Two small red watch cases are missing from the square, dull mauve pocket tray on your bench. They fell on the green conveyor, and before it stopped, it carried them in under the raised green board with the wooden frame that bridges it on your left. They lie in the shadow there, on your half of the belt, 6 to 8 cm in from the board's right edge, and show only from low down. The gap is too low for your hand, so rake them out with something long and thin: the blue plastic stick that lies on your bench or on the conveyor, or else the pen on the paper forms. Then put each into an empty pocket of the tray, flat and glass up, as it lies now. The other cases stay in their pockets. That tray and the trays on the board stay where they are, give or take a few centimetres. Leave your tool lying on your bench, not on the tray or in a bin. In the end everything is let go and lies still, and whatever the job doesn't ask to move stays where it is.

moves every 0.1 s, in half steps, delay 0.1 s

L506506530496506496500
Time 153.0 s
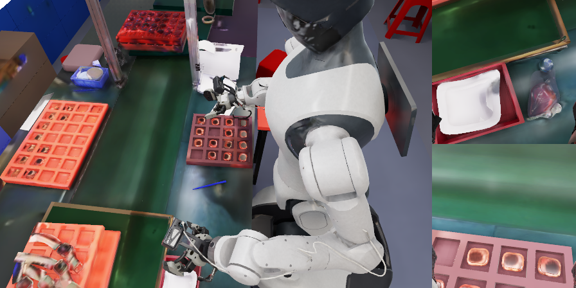C552 R480709455404526493493499600121e620686457 L467704313424558530537500593121e588692309

L511512559493514491500
L520516598488522487500
L522520618486526484500
L526520636486530484500
L524518638484532484500
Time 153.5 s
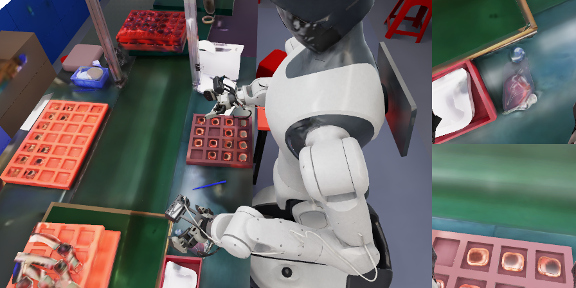C552 R480709455404526493493499600121e620686457 L473710336439571535552503585121e583693308

L524520638484532484500e428512472
L524522638486532484500e412514472
L526536634484532484500
L524540632484532484500
L526544632486530484500e384506504
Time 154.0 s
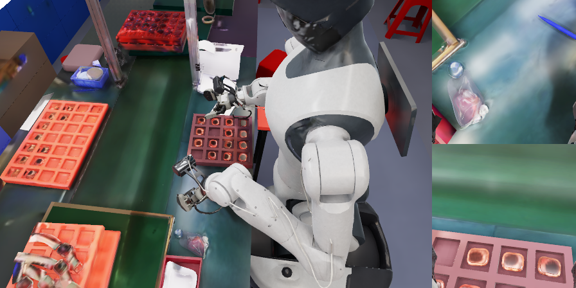C552 R480709455404526493493499600121e620686457 L480718368461584537573505568121e563696306

L523546630486530484500e350484474
L521550612482530486500
L516546605482528488500
L513534579489520489500e403478528
L506520554491514495500e432482524
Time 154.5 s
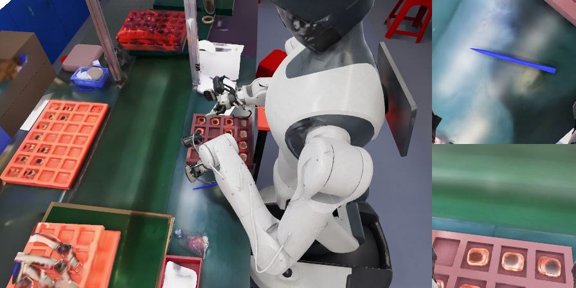C552 R480709455404526493493499600121e620686457 L486729396481592534587500550121e537694308

L501510524496506498500
L501502510
hold
hold
Le476484487
Le457468473
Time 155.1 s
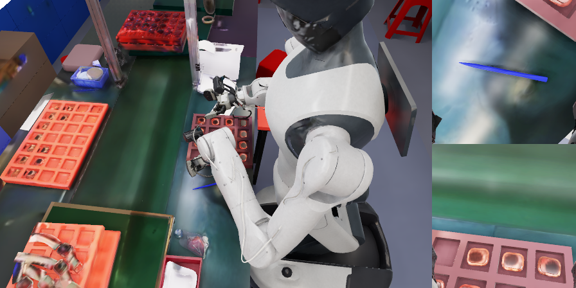C552 R480709455404526493493499600121e620686457 L486731400483593533588499548121e528691309

L496500496e446458468
L496500498e444454470
L498500496e440446469
L497502492e438438469
L497502492e436432471
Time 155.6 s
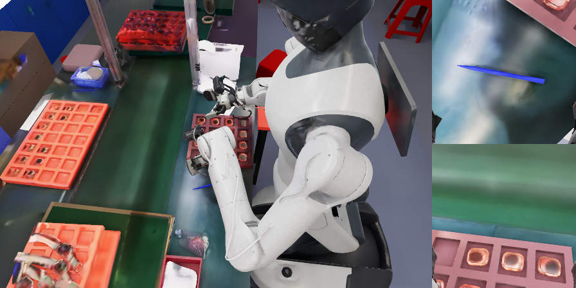C552 R480709455404526493493499600121e620686457 L486730400483593534588499547121e518682304

L497502492e437426475
L495504491e437422479
L495504489e440418483
L495504489e442416489
L493504489e445414494
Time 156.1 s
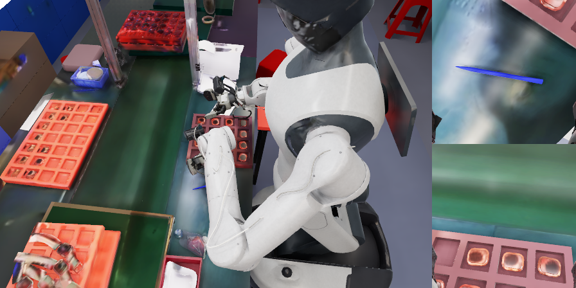C552 R480709455404526493493499600121e620686457 L486730401483593534589499546121e506669301

L492504487e447412498
L492504485e450408504
L492504487e453408510
L490502487e457408515
L491502489e460406521
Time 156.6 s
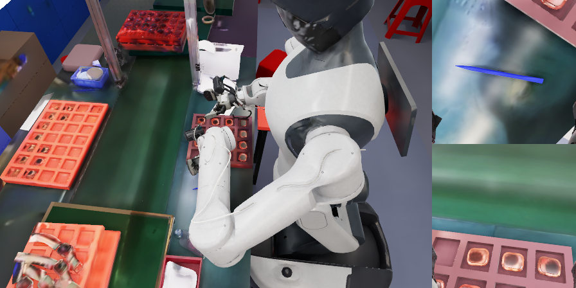C552 R480709455404526493493499600121e620686457 L487730400484593534589499546121e497653302

L491502489e463406527
L491502489e468406532
L490502487e472406536
L488502487e477406541
L488502487e481408545
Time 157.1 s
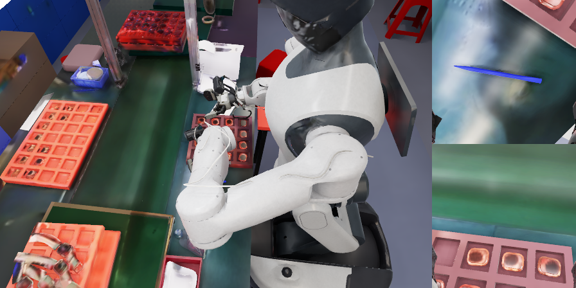C552 R480709455404526493493499600121e620686457 L487730400484593534589499546121e491638307

L489500489e486412548
L489500489
L489500489
L493502493
L496500496
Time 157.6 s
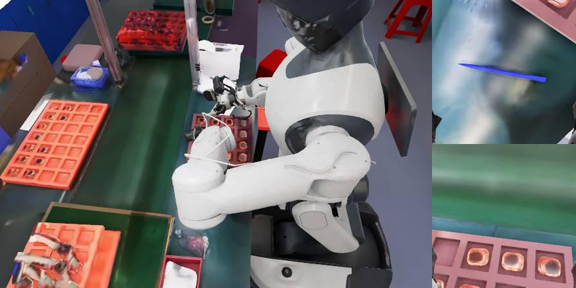C552 R480709455404526493493499600121e620686457 L486730399483593533588500547121e489628312

hold
hold
hold
L504506496498484498465
L505512491495468495465
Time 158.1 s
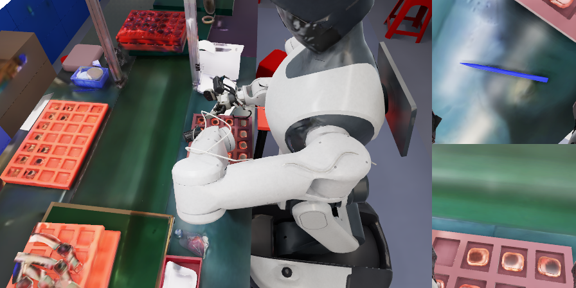C552 R480709455404526493493499600121e620686457 L484731398480593531585501552111e489628314

L515520490493452491460
L515526490493440489460
L519528490494434487460
L519528488494432487460
L516528486494432487473
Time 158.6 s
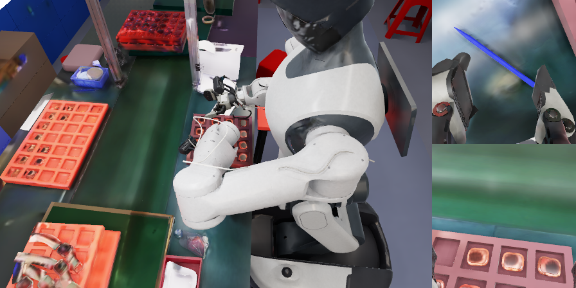C552 R480709455404526493493499600121e620686457 L489737395479597515549497587039e489637317

L505528477490424487486e491472563
L503538471490416487500e499510538
L505544473492414487500e503536522
L508554479495422489500
L509558487497434490500
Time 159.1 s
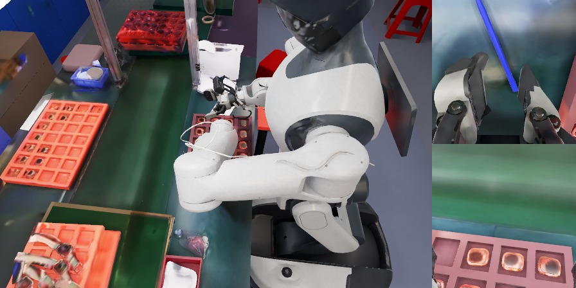C552 R480709455404526493493499600121e620686457 L490745391484599500491499600025e488637326

L507548495499460494500e502512532
L504532500500478498500e497484541
L493514495496494502500
L493504495
hold
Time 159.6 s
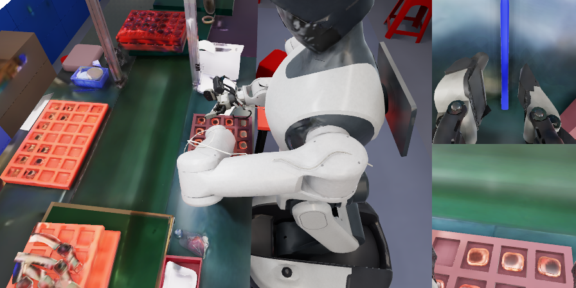C552 R480709455404526493493499600121e620686457 L491752391487599497472500596025e488641330

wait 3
L498506498
L500510500
L500514502
L502512502e499482526
L502512500e497476529
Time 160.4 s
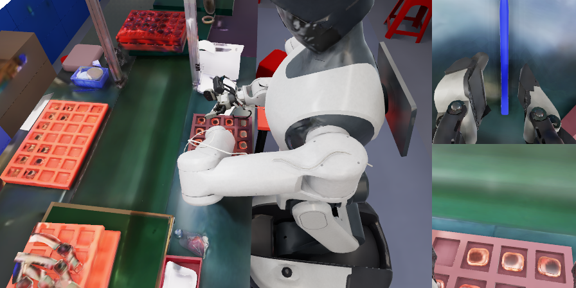C552 R480709455404526493493499600121e620686457 L491754391488599497471500596025e488641332

L496508498
L496510498
L500510500
L502512500e500492516
L500500500
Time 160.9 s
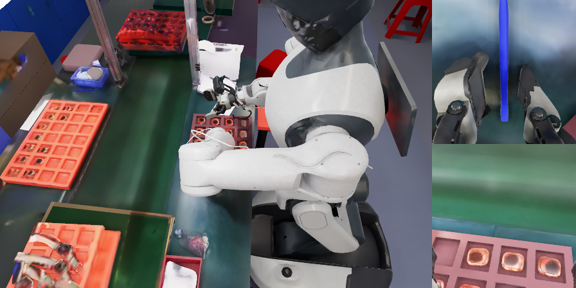C552 R480709455404526493493499600121e620686457 L490755391487599496472500596025e488639335

L500500500
L502500500
L502498500
hold
L502498500500500500476
L502500500500500500476
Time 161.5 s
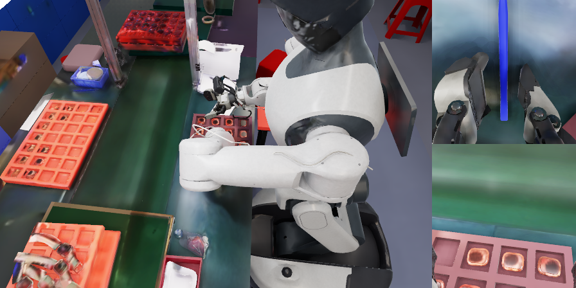C552 R480709455404526493493499600121e620686457 L490755391487599496472500596014e488637337

L502500500500500500487
hold
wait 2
R483510494483500496500 L500484498
R464520486469500494500 L498466498
R439530481452502490500 L480446488500494500496
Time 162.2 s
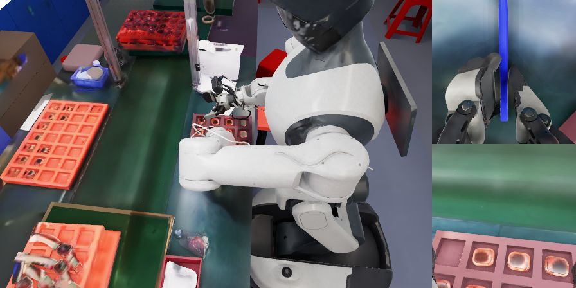C552 R477711454405528490493511599121e615689456 L491752391487599496472500596006e488634335

R427538476440502487500 L465434478502488500496
R418536473436502487500 L439432459502480502496e499426460
R416538474436502485500 L423436445500474502496e503424457
R415538476434504486500 L405450431498468502496
R413540476434504486500 L401466427500466502496
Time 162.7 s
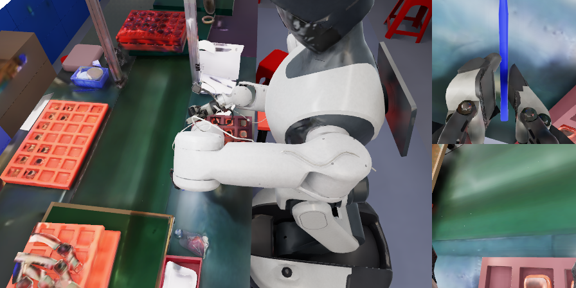C552 R459722446409531474499563577121e595701450 L477738380489599494455500589006e488622327

R419540475436502485500 L396484422500462502496
R423536477440502487500 L396496420500462502496e505486471
R442526485457502491500 L396506418500462500496e502494484
R460518489471502493500 L391508416498462502496
R481508496487502495500 L400512423498464502496
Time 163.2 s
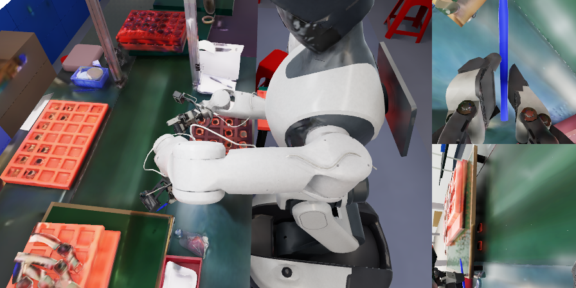C552 R443730441411526462508590543121e577705446 L452736361490599491429500571006e489619319

R494502499 L415516430500468500496
L440514449500476500496
L457512463500484500496e496506519
L484508484500492500496e498498518
L491500491
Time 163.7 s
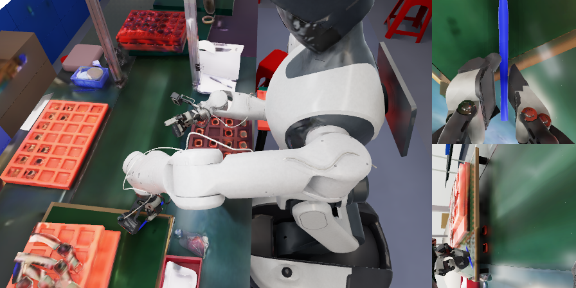C552 R443730441411526462509591541121e575705445 L439740350493599489418500557006e488623318

L496498498
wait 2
L498504502
L498508504
L499512506
L500510504
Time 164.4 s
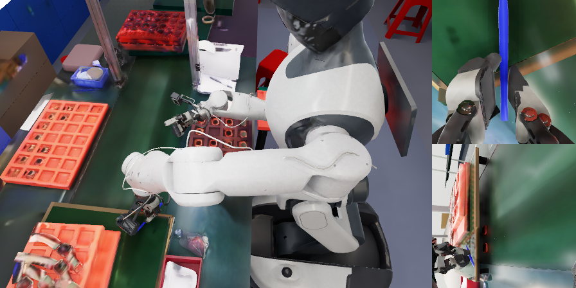C552 R443730441411526462509591541121e575705445 L438741350492599489417500556006e488623320

L500510502e498496520
L498510500e499494524
L498508496
L496508496
L498510498
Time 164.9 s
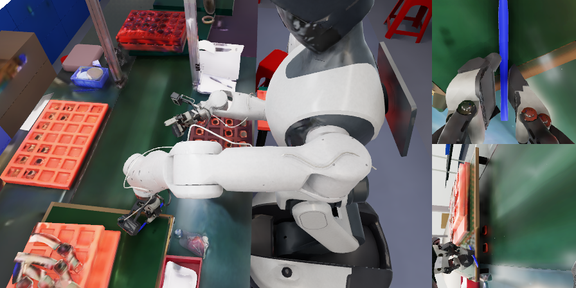C552 R443730441411526462509591541121e575705445 L438743351492599489417499556006e488623323

L500512498
L500500500
hold
L500500500
L502498498
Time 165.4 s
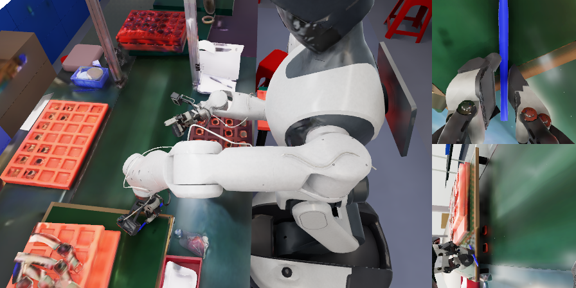C552 R443730441411526462509591541121e575705445 L438743351492599489417500557006e488624323

hold
hold
L500500498500500500520
L500498498500500500520
L503494506493498505515
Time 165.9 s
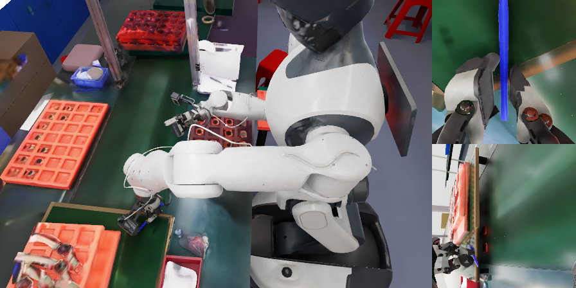C552 R443730441411526462509591541121e575705445 L438743351492599489418500557021e488623325

L507490511487498512500
L517494528478500521500
L524498535473500527500e502488570
L533506542469502528500e504504584
L531510537467502528500
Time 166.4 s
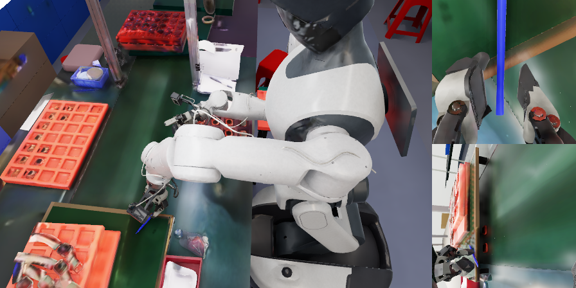C552 R443730441411526462509591541121e575705445 L441741356472591469416493555024e489623335

L529514537469500528500
L531516537469500526500
L517510524474500521500
L510508515482500516500e506556513
L502502504491500509500e499538490
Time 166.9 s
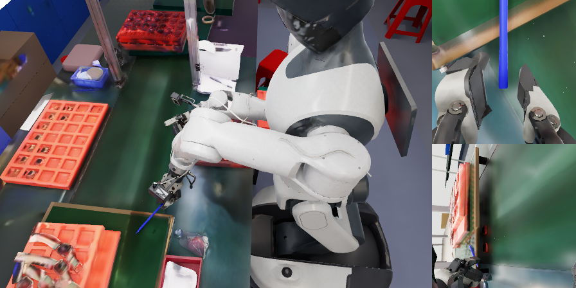C552 R443730441411526462509591541121e575705445 L445742361454572448418488557024e491631351

L509510505
L502502502
hold
L502502504
L507502505
L504500504500500500477
L502502504500500500477e499506492
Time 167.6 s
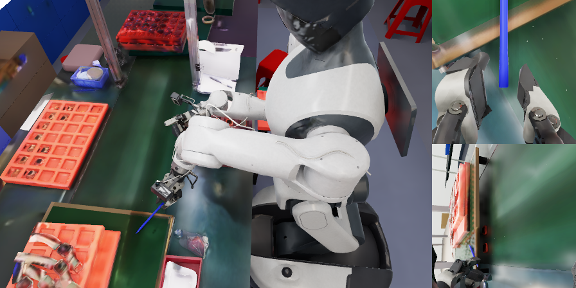C552 R443730441411526462509591541121e575705445 L446743362454572448418488556014e491634349

L502502504500500500487e499506492
L502502502500500500494
L502502500500500500494
L500500500500500500494
L497494506500512500494
L495486513500524500494
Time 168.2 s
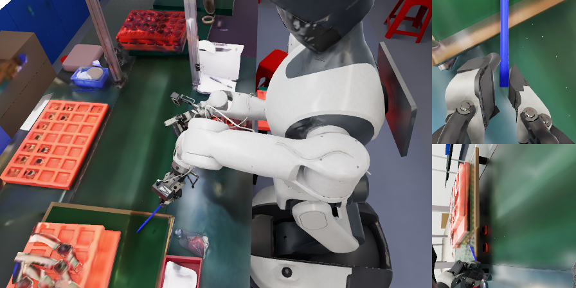C552 R443730441411526462509591541121e575705445 L446743363452572449420488558007e490634349

L492486517500540500494
L488492518500550502495
L492496517500554500494
L494496517498554500494
L492498517498552502494e495480474
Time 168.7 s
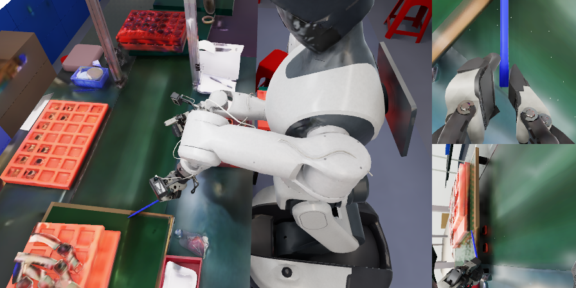C552 R443730441411526462509591541121e575705445 L444742369436572474452487587007e490627346

L492504517500554500494e495484474
L493518513500548498494
L493528511498542500494
L492540503500508502494
L494550497502476502494
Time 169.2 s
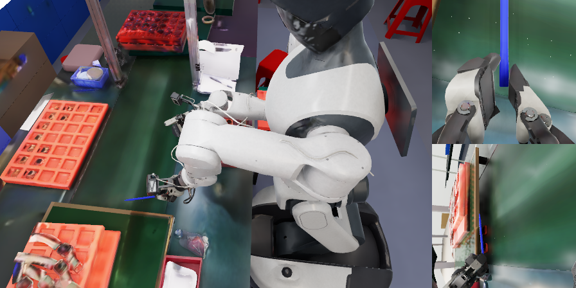C552 R443730441411526462509591541121e575705445 L442747372431572497483488598007e489628344

L486532500508452501494
L482512498512440501494
L471498495513434505494e503550494
L471498491511434507494e508556499
L474504481511432507495
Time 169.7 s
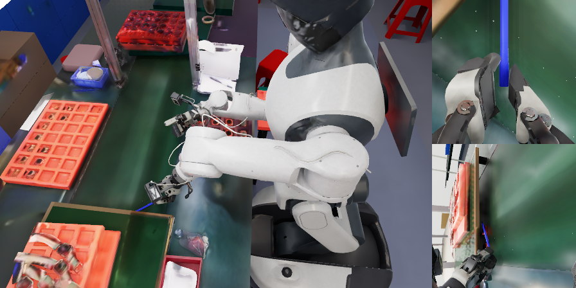C552 R443730441411526462509591541121e575705445 L437750369438572467437480575007e491641346

L473504475511432507495
L475504475509436507494
L477506475507442507495
L484508482506460501495
L490508487508474497495
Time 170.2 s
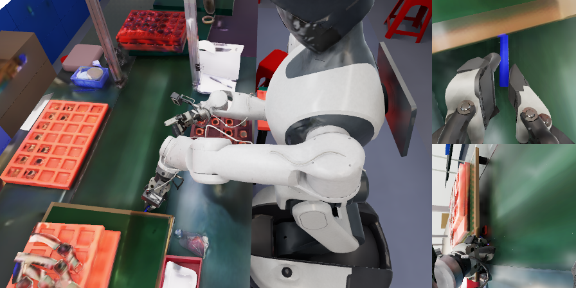C552 R443730441411526462509591541121e575705445 L431752362458572445410473533007e494652349

L495506493509488491495
L500506498511498487495
L500504498509500489495
L496500496507500493495
L490500501504500500495
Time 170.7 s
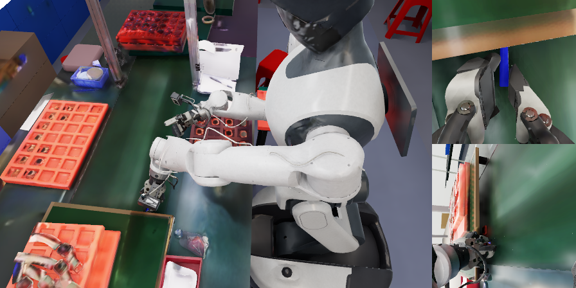C552 R443730441411526462509591541121e575705445 L431753361467580449406479527007e495654349

L484498502503500506495
L484498502500508500495
L490502501499518492495
L488500501495526489495
L488498501492532485495
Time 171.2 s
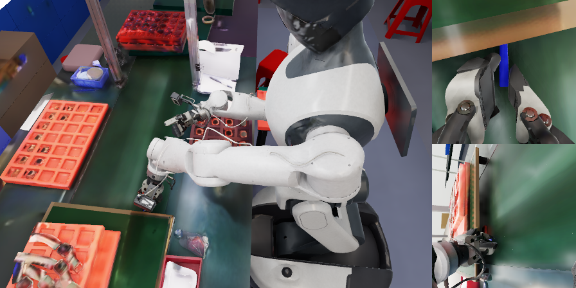C552 R443730441411526462509591541121e575705445 L428754362465581453409483537007e494652348

L486498504492538487495
L485496506495542491495e485478476
L490496499495534495495e485476472
L496498498500524498495
L498496500500512500495
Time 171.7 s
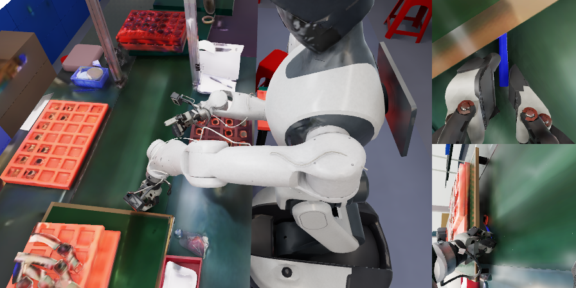C552 R443730441411526462509591541121e575705445 L426754364459583462424491564007e492649345

L498496496
L498498498
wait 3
L502498500
L506498499
L502498502502504500495
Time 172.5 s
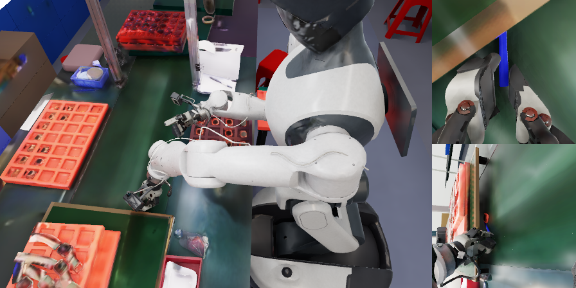C552 R443730441411526462509591541121e575705445 L426754363458583462424492565007e491647343

L496500504502510500495
L488500503502520500495
L486500502502528498495
L482498498500536496495
L478498499498542496495
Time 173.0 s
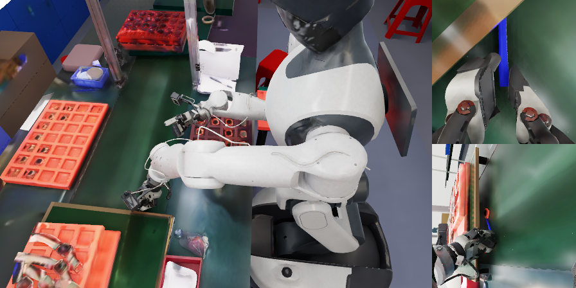C552 R443730441411526462509591541121e575705445 L424754365454584473439492579007e490643341

L478498499495546495495
L480498498495548495495
L478498501494548497495
L478498503492548497495
L479498509492546499495
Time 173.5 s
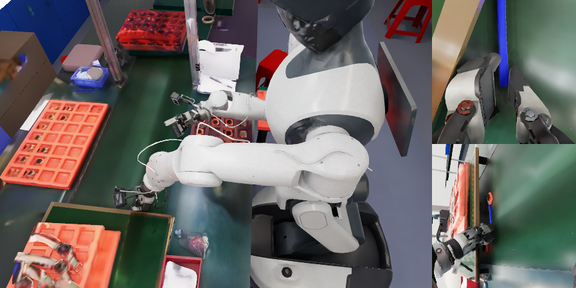C552 R443730441411526462509591541121e575705445 L419755365449586490477497597007e489638339

L480498516492544499495
L481498512488544499495
L481496508484546502495
L481498506482548502495
L481498508482548502495
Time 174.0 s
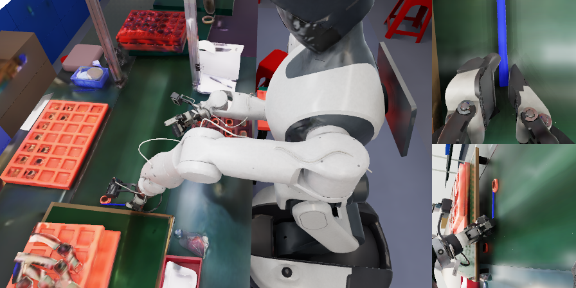C552 R443730441411526462509591541121e575705445 L415755369449586503518508598007e489637342

L483498508482548504495
L485500510485548506495
L487500510487548506495
L487500508489548505495
L485500508491550505495e499514490
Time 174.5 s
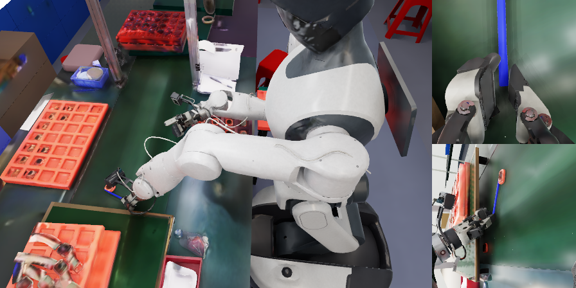C552 R443730441411526462509591541121e575705445 L412754371449585515557520580007e490639345

L483502506491550507495e500520486
L482502504493546507495
L484502502493546505495
L486500500495536505495
L488500497496524504495
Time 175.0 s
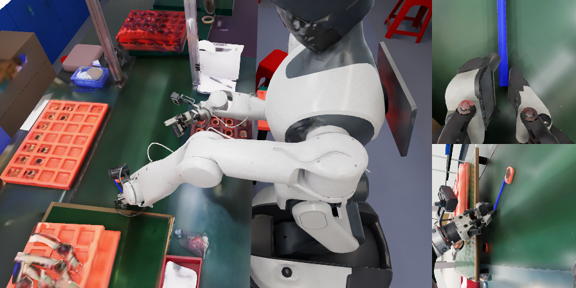C552 R443730441411526462509591541121e575705445 L408754373454584530583528549007e490643343

L496502498498512502495
hold
hold
hold
L498502500498506502495
L496502500495510505495
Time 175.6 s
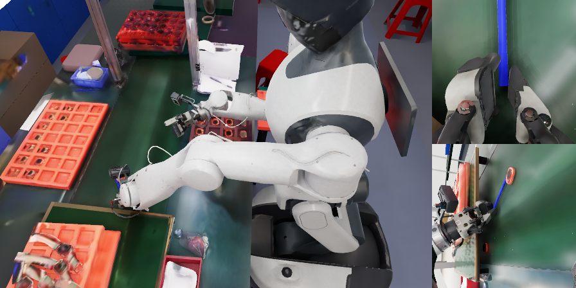C552 R443730441411526462509591541121e575705445 L407755373455583532585530543007e491645343

L503502508494510503495
L512500515496510498495
L532500528500506496495
L546500535499502494495
L557500542499500494495
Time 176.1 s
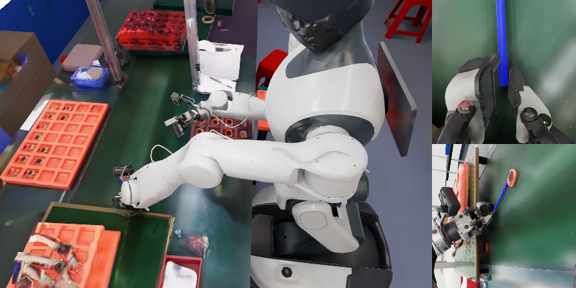C552 R443730441411526462509591541121e575705445 L412755376457585532588530537007e491642345

L558498544
L560500543e499462512
L560498543500500498495e499466506
L560498545
L557498542
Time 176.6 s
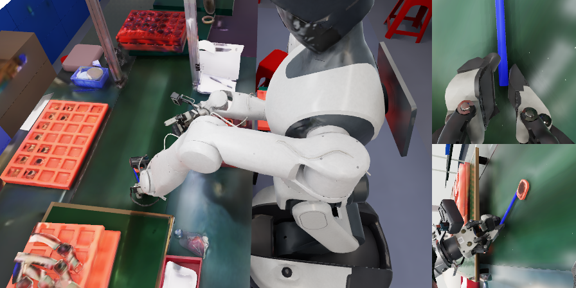C552 R443730441411526462509591541121e575705445 L425755385458585531588530538007e491634349

L560500543
L559500541
L546498535e497488494
L533498524500500498494e494494485
L516498512
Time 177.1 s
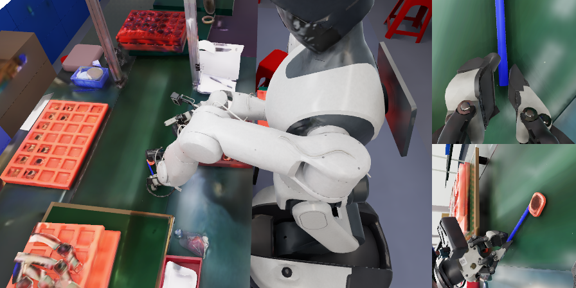C552 R443730441411526462509591541121e575705445 L437755393458586531588529538007e491630352

L507498507
hold
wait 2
R495506493510490497494 L498494496502492500495
R490510485521482491494 L493488493504486500495
R482514480537472486487 L498486484508464497495
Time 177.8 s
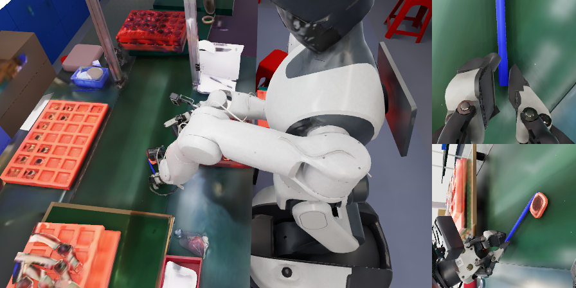C552 R442731440414532459509587548116e571705449 L437754393457585530586528542007e490629349

R479516474546464482490 L504488479507446495495e490496467
R475516475550460484485 L514494480509438493495e490504463
R473516475552460484489 L516498482511434493495
R473518475552460482484 L520502480511434491495
R473516473550460482489 L518502480511436493495
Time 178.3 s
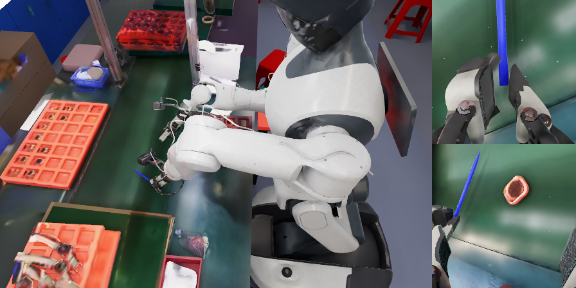C552 R438737432438564454499558582095e555702460 L438752387449586509551521583007e489630342

R471516475550460482484 L516500480511436495495
R471516475552460482489 L518502478514434496495
R471514475552460482484 L514502478514434498495
R472514471550460482489 L513502474512434499495
R472518471546462482486 L513502474512434501495
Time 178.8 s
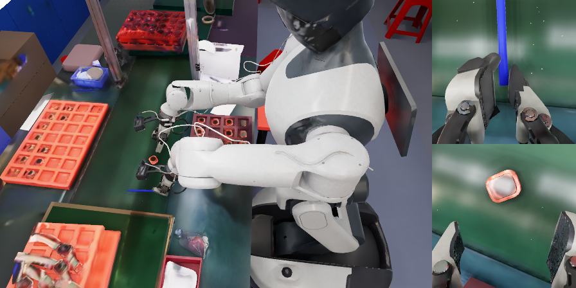C552 R433743426466590473474519595071e532692462 L441751380451586487496512599007e488638336

R475522473542466483491 L513504472512434501495e503528494
R482532480531476488492 L515506470512434501495e503516506
R486538484519484494500e458460467 L506500469509434505495
R495534493507492495500e478476484 L508500469509434507495
R498522500 L512504466509434507495
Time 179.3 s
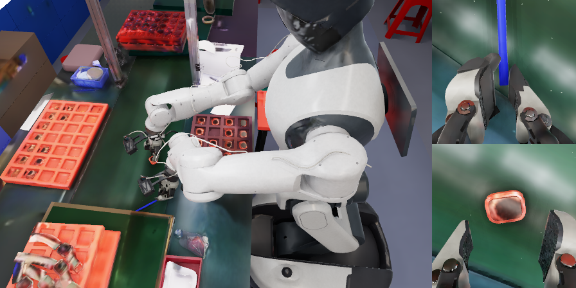C552 R429751422478597489457500590060e517681453 L443751372461587469440502580007e489645334

R498510500 L510504465507436507495e503510510
R500506498 L510504465505438507495e502506514
R500502498 L506500469503446508495
L505500473503450506495
L507504477504458504495
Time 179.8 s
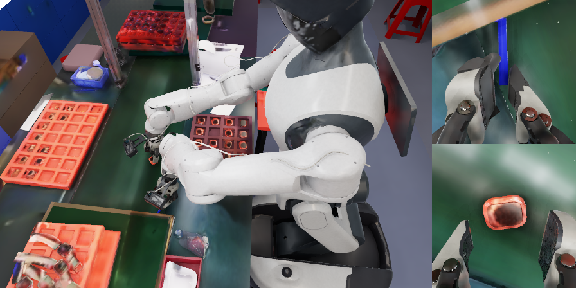C552 R428752422478597489457501590060e516680453 L445751363476587456408494538007e490648334

L506504481504464504495
L505506487510478501495
L501508492516490498495e495486476
L500506496514498496495e493482477
L498502496510500499495
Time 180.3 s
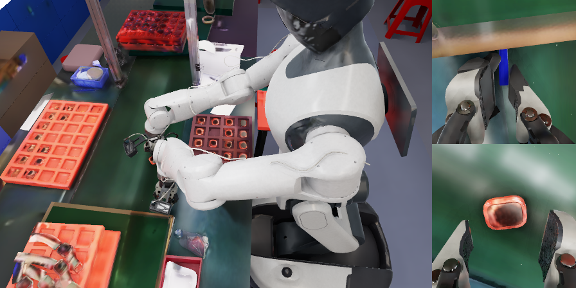C552 R428752422478597489457501590060e516680453 L446753361483591461403491521007e490648331

hold
hold
hold
hold
R498506500500502502495
R498510498502502502495
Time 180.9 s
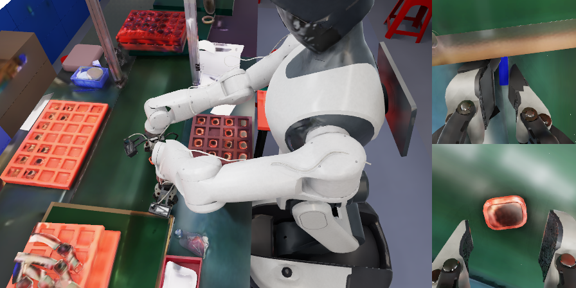C552 R428752422478597489457501590059e516679452 L446753360484592463403491521007e490647329

R500512498
R500514498
R498512500
R498510500
R500508500
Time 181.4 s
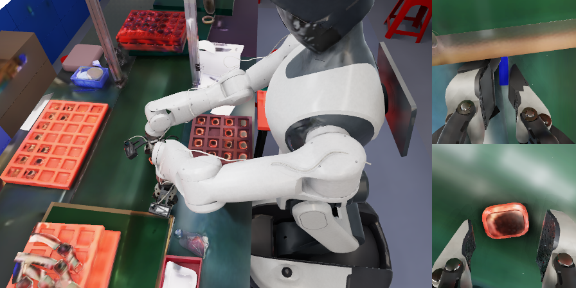C552 R428756421478597490458500591056e516679451 L446753360483592463403491521007e490647329

R500508500
R500510500
R500510500
R500510500
R500510500
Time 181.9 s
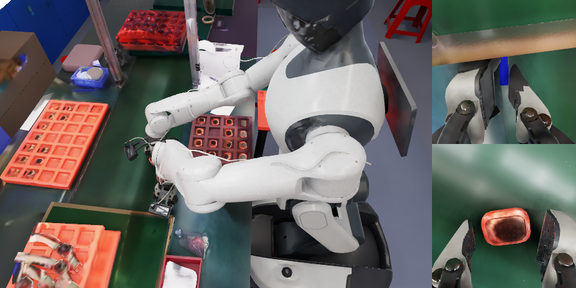C552 R427757421477597490458500591056e515679450 L446753360483592463403491521007e490647329

R502512502
R500500500
R500500500500500500500
hold
hold
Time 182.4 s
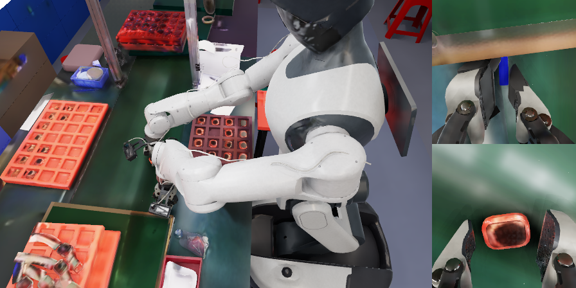C552 R427757421477597489458500591056e515678449 L446753360483592463403491521007e490647329

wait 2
R500500502500500500492
R500496502500500500492
R500498502500500500468
R500498502500500500472
R500498500500500500482
R500498500500500500485
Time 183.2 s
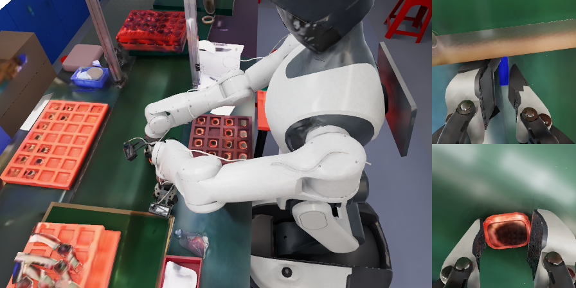C552 R427757421477597489457500590038e515679450 L446753360483592463403491521007e490647329

R500498500500500500485
R500498502500500500485
R509484507
R518470512500502500490
R539448524500508500490
R559436535500514500490
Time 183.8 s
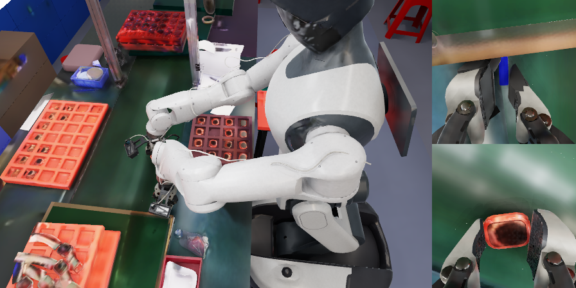C552 R431751423478597491460500591038e520683457 L446753360483592463403491521007e490647329

R579438551498518502490
R596446561498522502490
R611468569500524500490e580514617
R615486571500524500490e577488636
R619498585506522499490
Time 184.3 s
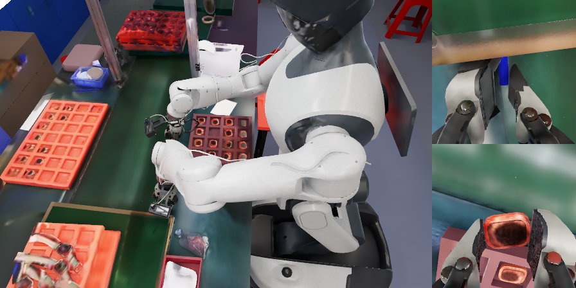C552 R455740436476597493479502598038e538689477 L446753360483592463403491521007e490647329

R623502584504522500490
R626506578502522498490
R626508576502524498490e606454592
R613508567502522498490e593440586
R601510567504518498490
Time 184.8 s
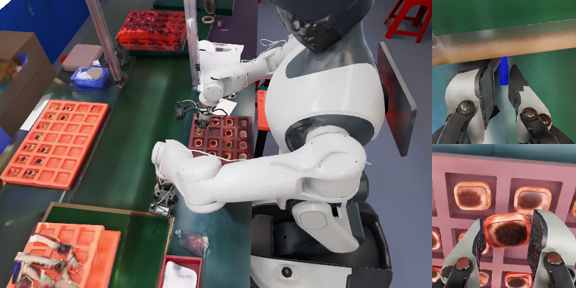C552 R483740454475597499500501600038e560683499 L446753360483592463403491521007e490647329

R568510546502512498490
R543510527502506498490
R519506510
R508502503
hold
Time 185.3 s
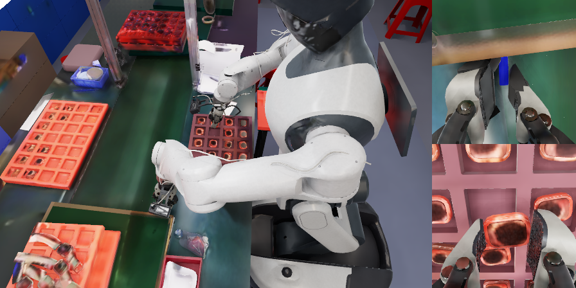C552 R493742461476597502506500600038e571677506 L446753360483592463403491521007e490647329

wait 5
R499512490
R498522480
R499528478
R498526484
R497522492
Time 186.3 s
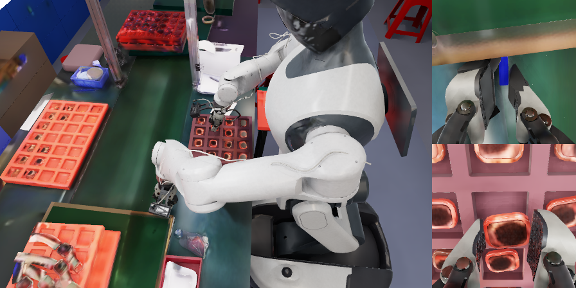C552 R493746458476597501506500600038e570679504 L446753360483592463403491521007e490647329

R500518496
R500510498500500500514
R500506498500500500509
R500504500500498500506
hold
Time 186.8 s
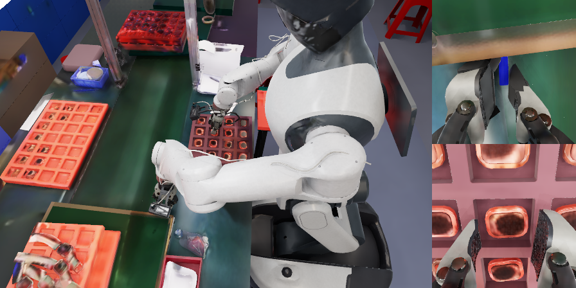C552 R492748457476597501506500600046e571681503 L446753360483592463403491521007e490647329

hold
hold
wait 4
R498484498498502502500 L490502501498500500495
R496470496 L482506502494500501495
R473454491489506509506 L482504504496510500495
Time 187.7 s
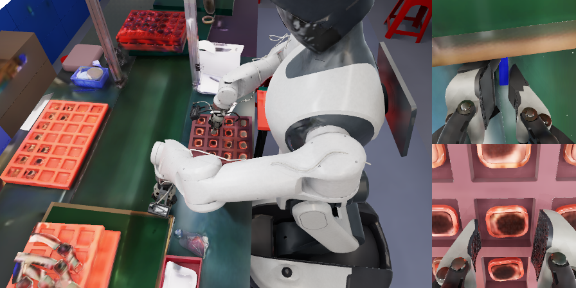C552 R493746457476597501507501600046e571681503 L444753360483591462403491521007e490647329

R452444486480510516506 L489504505500520498495
R421444481467518526516 L493500505504532498495
R406450471456522533513 L495494505506540497495
R402462473452526534520 L502496502504546498495
R408472473450526534514 L504498502502550498495
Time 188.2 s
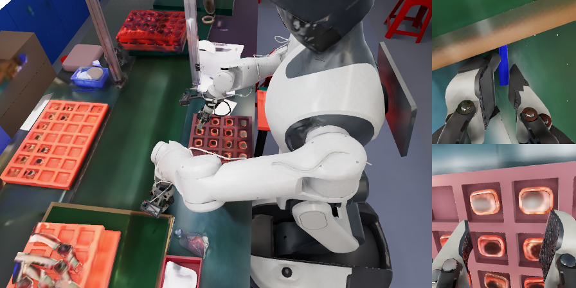C552 R473733451452585478516534593066e575686497 L442753363474592472413491549007e489645328

R416484474450528534523 L506500501500540498495
R424494475448528534516 L504500498500528500495
R431498476447526532524 L502500498500514500495
R433500478447526532517 L504500496
R437494479451526530522e499538403
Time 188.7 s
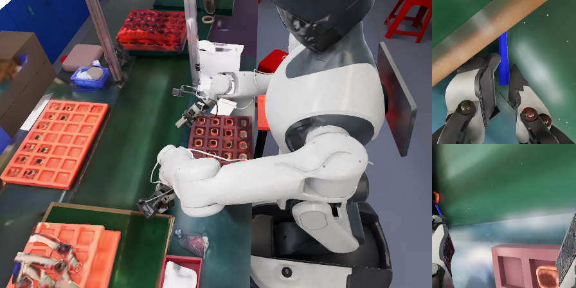C552 R452729445422549461515575564101e580699478 L443753363469593478426491566007e489641324

R441492481455524528514
R456502485466518520513
R469516492477512513507
R485512496489506505500
R494504499 Le499492508
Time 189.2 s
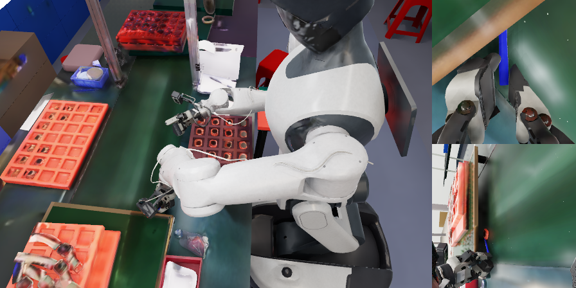C552 R443730442411526462509591541119e578704463 L443753363469593478426491566007e488641324

R496496500 Le499492508
R498496502
R498498502
hold
hold
hold
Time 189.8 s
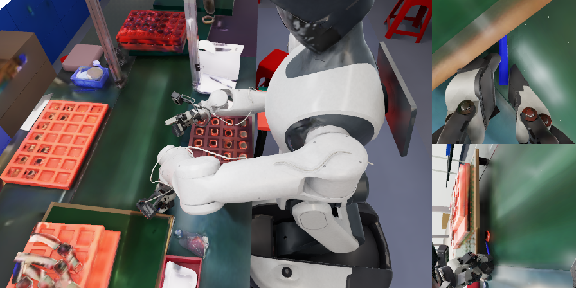C552 R443730442411526462509591541119e578704463 L443753363469593478426491566007e488640324

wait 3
L510500499500506500495
L522500499500512500495
L516500498500512498495
L500500498502512498495
L488500497502520498495
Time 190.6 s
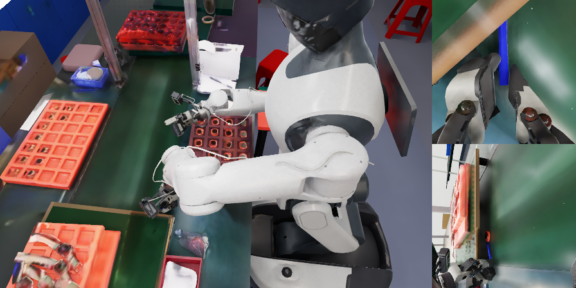C552 R443730442411526462509591541119e578704463 L446753364469593482432491572007e488638323

L485500496500526498495
L481500494498536496495
L479500496495542495495
L477502493494544499495
L475504495492546503495
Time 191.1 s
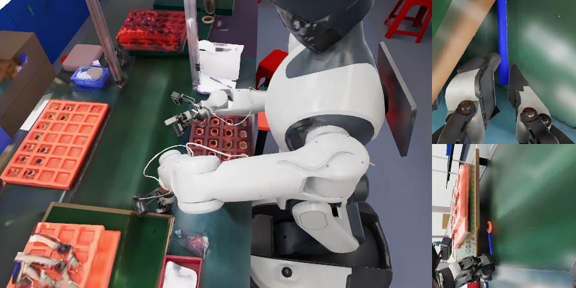C552 R443730442411526462509591541119e578704463 L442754364467594491459494591007e488635323

L479508496490546503495e497482525
L478506499490548503495
L476502503488548501495
L476500503486546502495
L477498507484548502495
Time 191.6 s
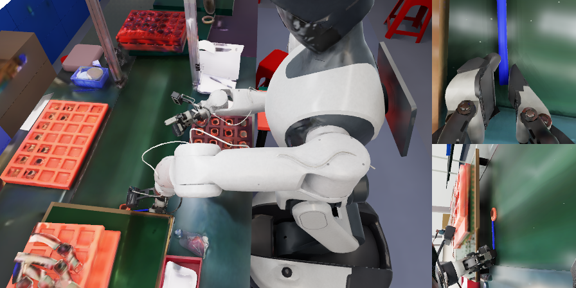C552 R443730442411526462509591541119e578704463 L438756365465594499501502600007e487631330

L478496505482548500495
L478496501482546502495
L476496499482546504495
L479498494484546504495
L477496495487548506495
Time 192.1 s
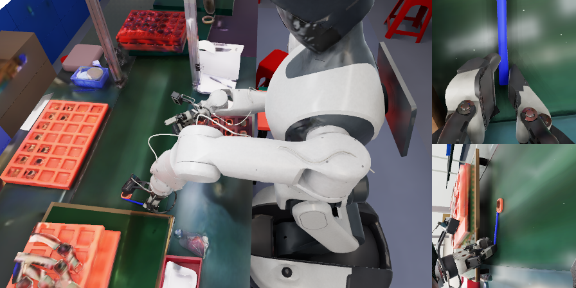C552 R443730442411526462509591541119e578704463 L434756366463593501542516589007e488629337

L483498494491536505495
L488498497492524503495
L492498501496512502495
L494498501e499502494
hold
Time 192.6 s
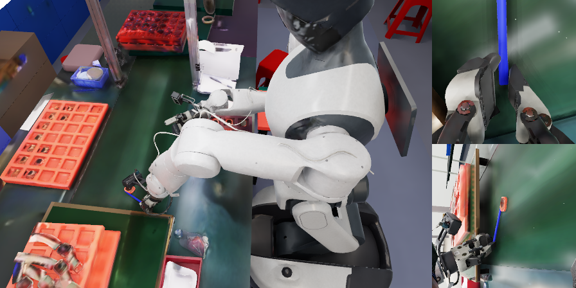C552 R443730442411526462509591541119e578704463 L431755366461592503558522578007e488628340

hold
hold
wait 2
L496500500500502500495
L494500503500504498495
L497500510498508498495
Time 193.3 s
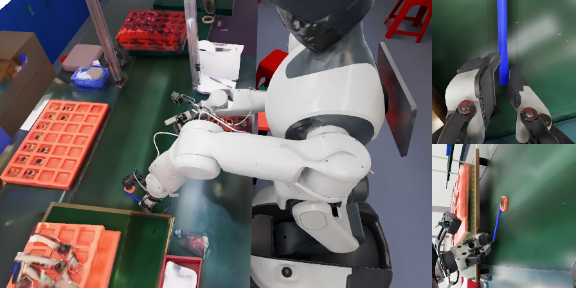C552 R443730442411526462509591541119e578704463 L431755366462592504559521578007e488628340

L502500520496512498495
L517500540496508498495
L528500551
L536500564500500496495
L540500564
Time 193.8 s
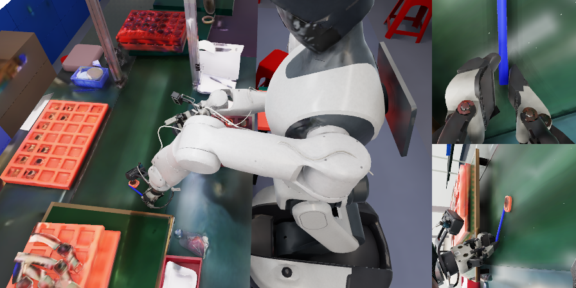C552 R443730442411526462509591541119e578704463 L435755374463593502562523575007e489629345

L538500566
L538500564
L538500564
L540500564e506514515
L540500564498500496495e506518513
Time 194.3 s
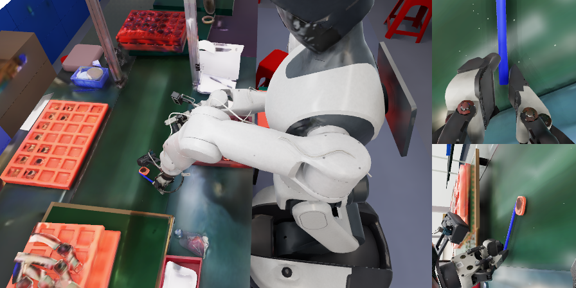C552 R443730442411526462509591541119e578704463 L443755389463593502562523575007e491629352

L540498564499500494495
L526496551
L520498536
L510500517
L505500509e500510496
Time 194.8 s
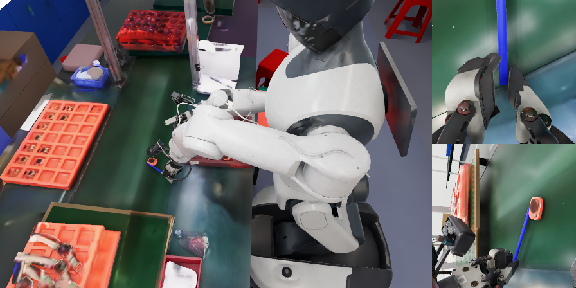C552 R443730442411526462509591541119e578704463 L449754399465594501563522575007e492632355

Le497508494
hold
hold
hold
R495504493512488499500 L501490494
R492508485522478497500 L505480487
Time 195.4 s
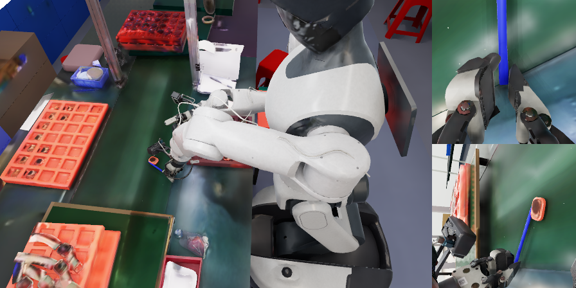C552 R443730441412527460509590543119e575703465 L450754399466594501563522574007e492630353

R486512482536466498489 L519462476500498498495
R481516478546458497489 L535448470502498498495
R477516479550452496484 L561454456504498500495e484446431
R477512477550452496490 L580464444506498499495e484456419
R475514479550454496486 L607484435507498495495
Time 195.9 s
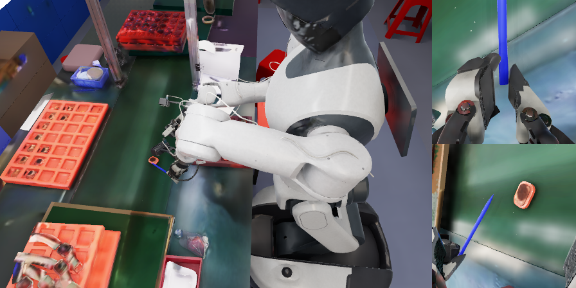C552 R439735435432548445490568573102e561699475 L460745390466594503561520576007e490621342

R475514477550452496490 L612492428508498497495
R475514479550452496486 L612498428507498495495
R473512479550454496491 L607500431507496495495
R473512477548454496486 L578502446505496495495
R475512473548452496490 L560504463e501492490
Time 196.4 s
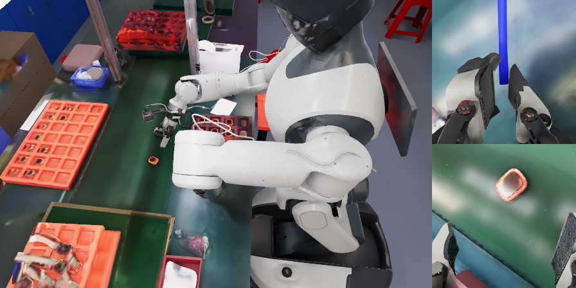C552 R435741429458575449458534584083e538690477 L484743374467594508560514579007e488619326

R475512473548452494486 L526500483e502482518
R474510471548452494491 L509498493
R474514471546456497488
R477518473542460497492
R483530478530472496493 Le503486526
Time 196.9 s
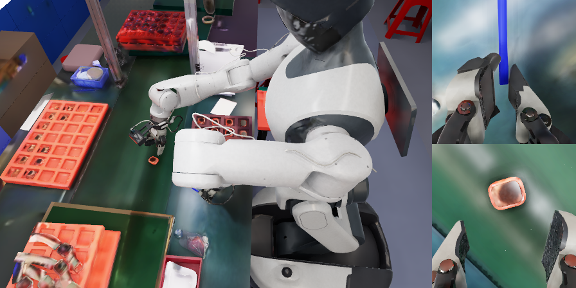C552 R430746423479593471427505568064e519679468 L487744371468594508559514580007e488617326

R488538483518482498500 Le504482530
R495534493508492499500
R500522496
R500508500
Le502492516
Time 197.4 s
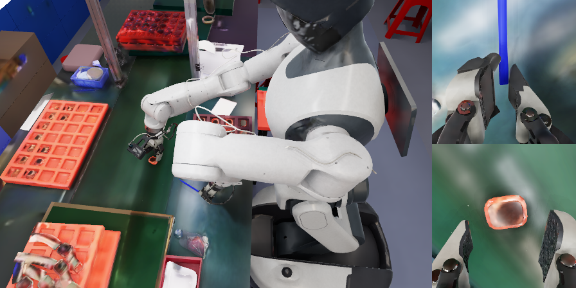C552 R429752421482595477422500563061e513675460 L487743371468594508560514579007e489616329

Le502492516
hold
hold
R498506500502500500494
R496512498502500500494
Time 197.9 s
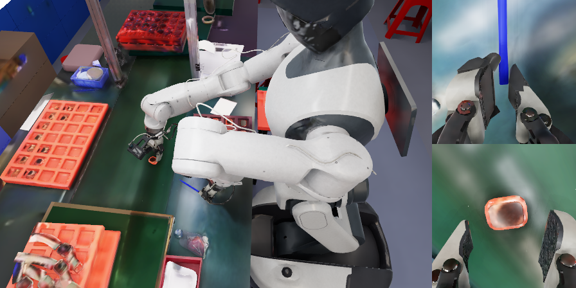C552 R428752421482596477422500563059e513675459 L487743371468594508559514579007e489615330

R496512496
R498512496
R498514498
R500512498
R500510498
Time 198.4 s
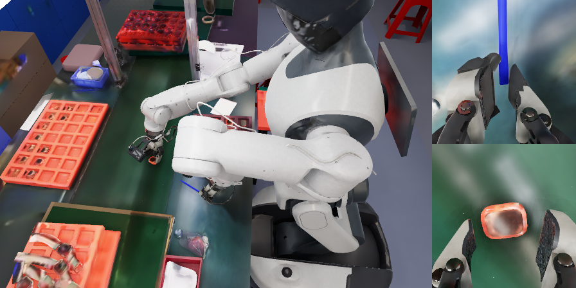C552 R428756421482596478422500563055e512674456 L487743371468594508559514579007e489615331

R500510498
R500510500
R500510500
R500510500
R500510500
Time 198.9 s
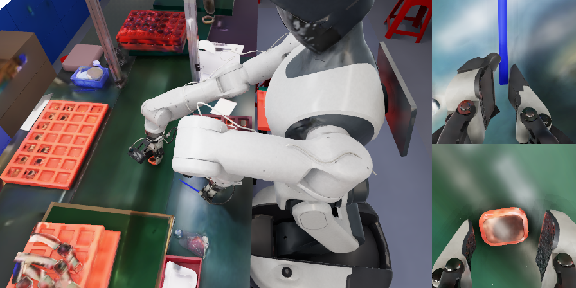C552 R427757421481596477422500563055e512674455 L487743371468594508559514579007e489615331

R502514500
R500500500
R500500500500500500500
R500500500
hold
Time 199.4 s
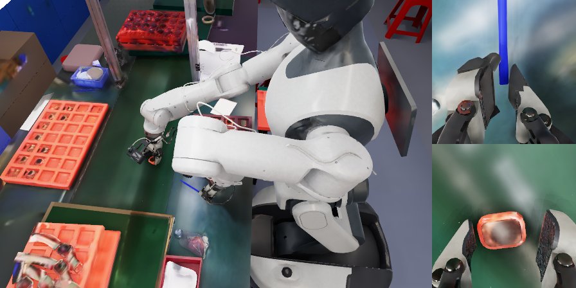C552 R427757420481595477422499562055e511673454 L487743371468594508559514579007e489615331

hold
hold
R500498502500500500493
R500496502500500500493
R500498502500500500468
R500498500500500500472
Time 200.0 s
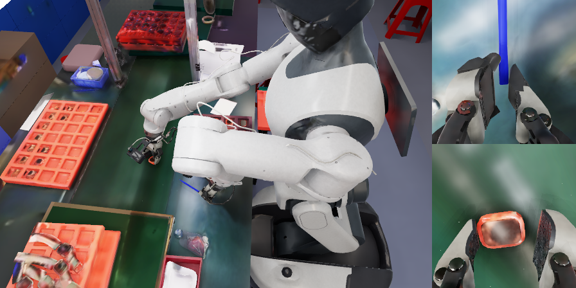C552 R427757420481595477422499562040e511673455 L487743371468594508559514579007e489615331

R502500500500500500482
R500500500500500500485
R500500500500502500485
R500500500500502500485
L500518502
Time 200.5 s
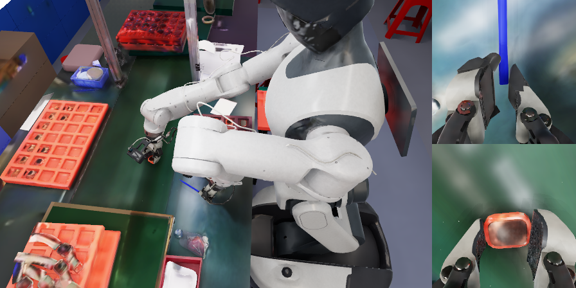C552 R427757420480595477422499562038e512673455 L487743371468594508559514579007e489616331

L500536502
L500548500e495536527
L500548498e497536527
L500532498
L502520498
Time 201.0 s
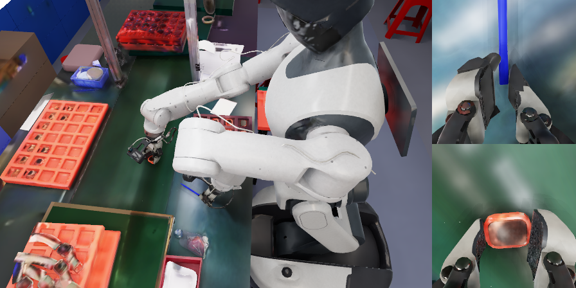C552 R427757420480595477422499562038e512674455 L488752371468594508559514579007e488621335

L500508500500500502525
L498504500500500502525
R508484503 L500500500500500500525
R515468504 L500498500500500500510e501492510
R534446514 L500486500500500500512e503480510
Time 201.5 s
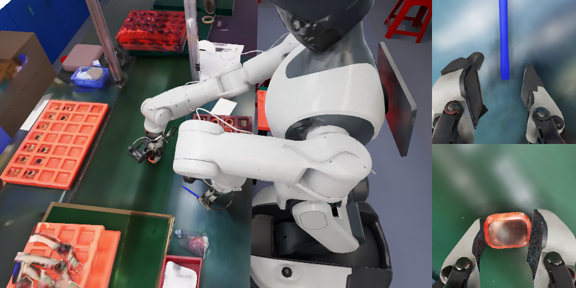C552 R428754420481596477422499563038e515676460 L488753372468594508559513580035e488621335

R551432522 L498472500500500500508
R574436533500492502490 L489450495500500500522
R593448539500484500490 L483434490500500500518
R611472537500474500490 L459420477500500502538
R616490530500466502490e570496598 L442414469500500502529
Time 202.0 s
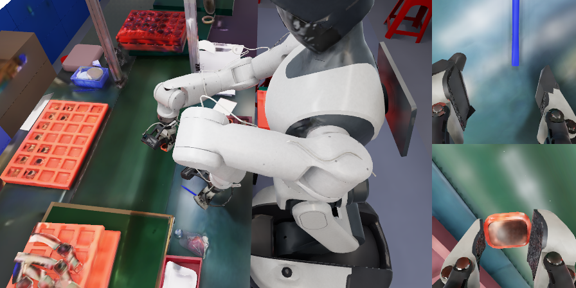C552 R448740427483595475416500554038e527681478 L485741370469595508560513579068e491609333

R615502515502456500490e552482584 L427414460500500502540
R607506503504446500490 L427418458500500502528
R587508488502448500490 L442438467500498504528
R574512481502452498490 L459456477500498504514
R547510486500468498490e495472525 L485480490500500500507
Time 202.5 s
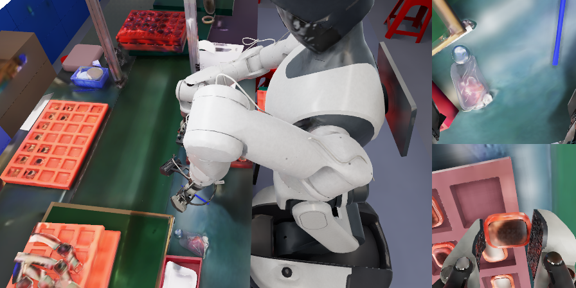C552 R472741426496596471401500515038e536679492 L471725362468594509560513579119e498592326

R527508491500482500490e489466523 L493492495
R505502505502492502490
hold
hold
hold
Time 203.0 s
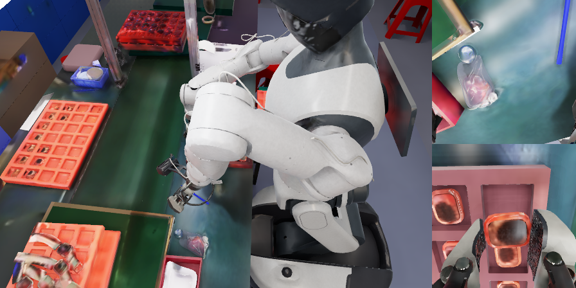C552 R476742425498596470400500506038e535676495 L470723361468594509560513579120e499591325

hold
R498512496
R497522492
R501528490
R503528492e492496497
R504522496e490490501
R498516502
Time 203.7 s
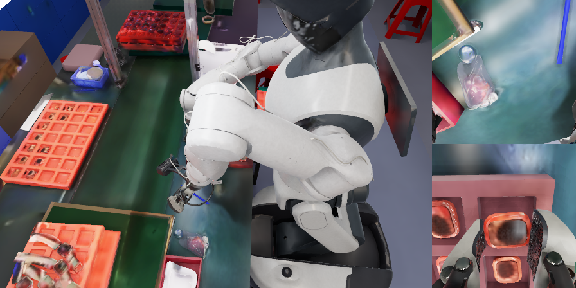C552 R476748423499595470400501506038e535676494 L470723361468594509560513579120e499591325

R496508502502500502514
R500504500500500500509
R502500496500500500506
hold
hold
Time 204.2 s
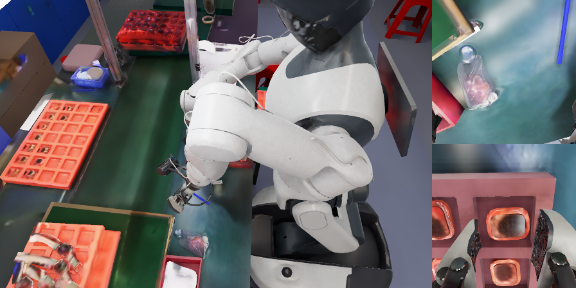C552 R475749424498596471400500506046e534676494 L470723361468594509560513579120e499591325

hold
hold
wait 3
R496482502
R493466505
R468440520500500500526
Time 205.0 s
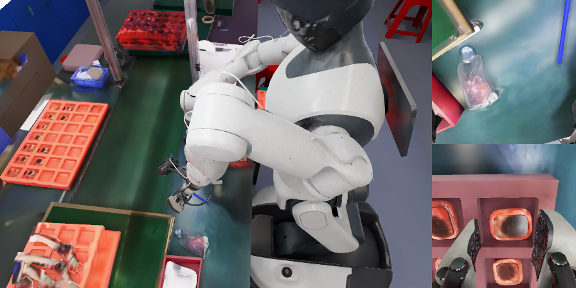C552 R475746423499596471400501506046e533674494 L470723361468594509560513579120e499591325

R448426534500500502526
R420420552500502504540
R410426559500502502538e457432509
R423442549500502502540e461434507
R444458539502502504525
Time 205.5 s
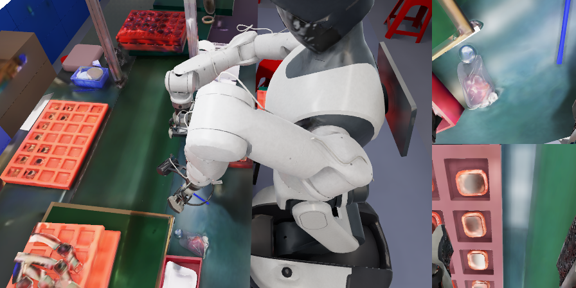C552 R460729433499595470400500505108e527665496 L470723361468594509560513579120e499591325

R474482521502502502512
R491494509
hold
hold
hold
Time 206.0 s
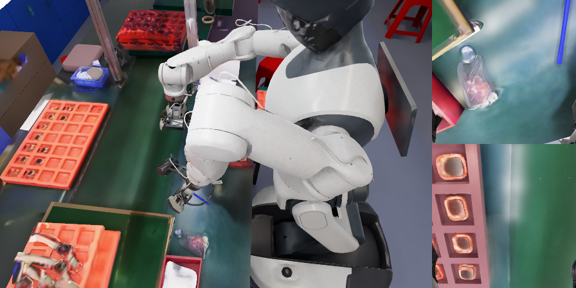C552 R457727435498596471400500506119e524661496 L470723361468594509560513579120e499591325

hold
hold
hold
hold
hold
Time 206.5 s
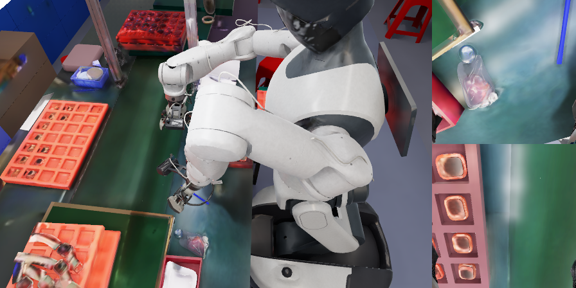C552 R457727436498596471400500506119e524661496 L470723361468594509560513579120e499591325

hold
hold
hold
hold
hold
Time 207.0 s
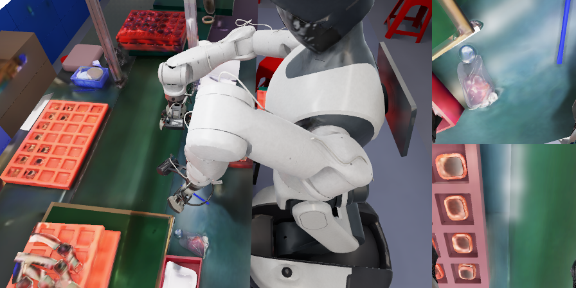C552 R457727436498596471400500506119e524661496 L470723361468594509560513579120e499591325

done
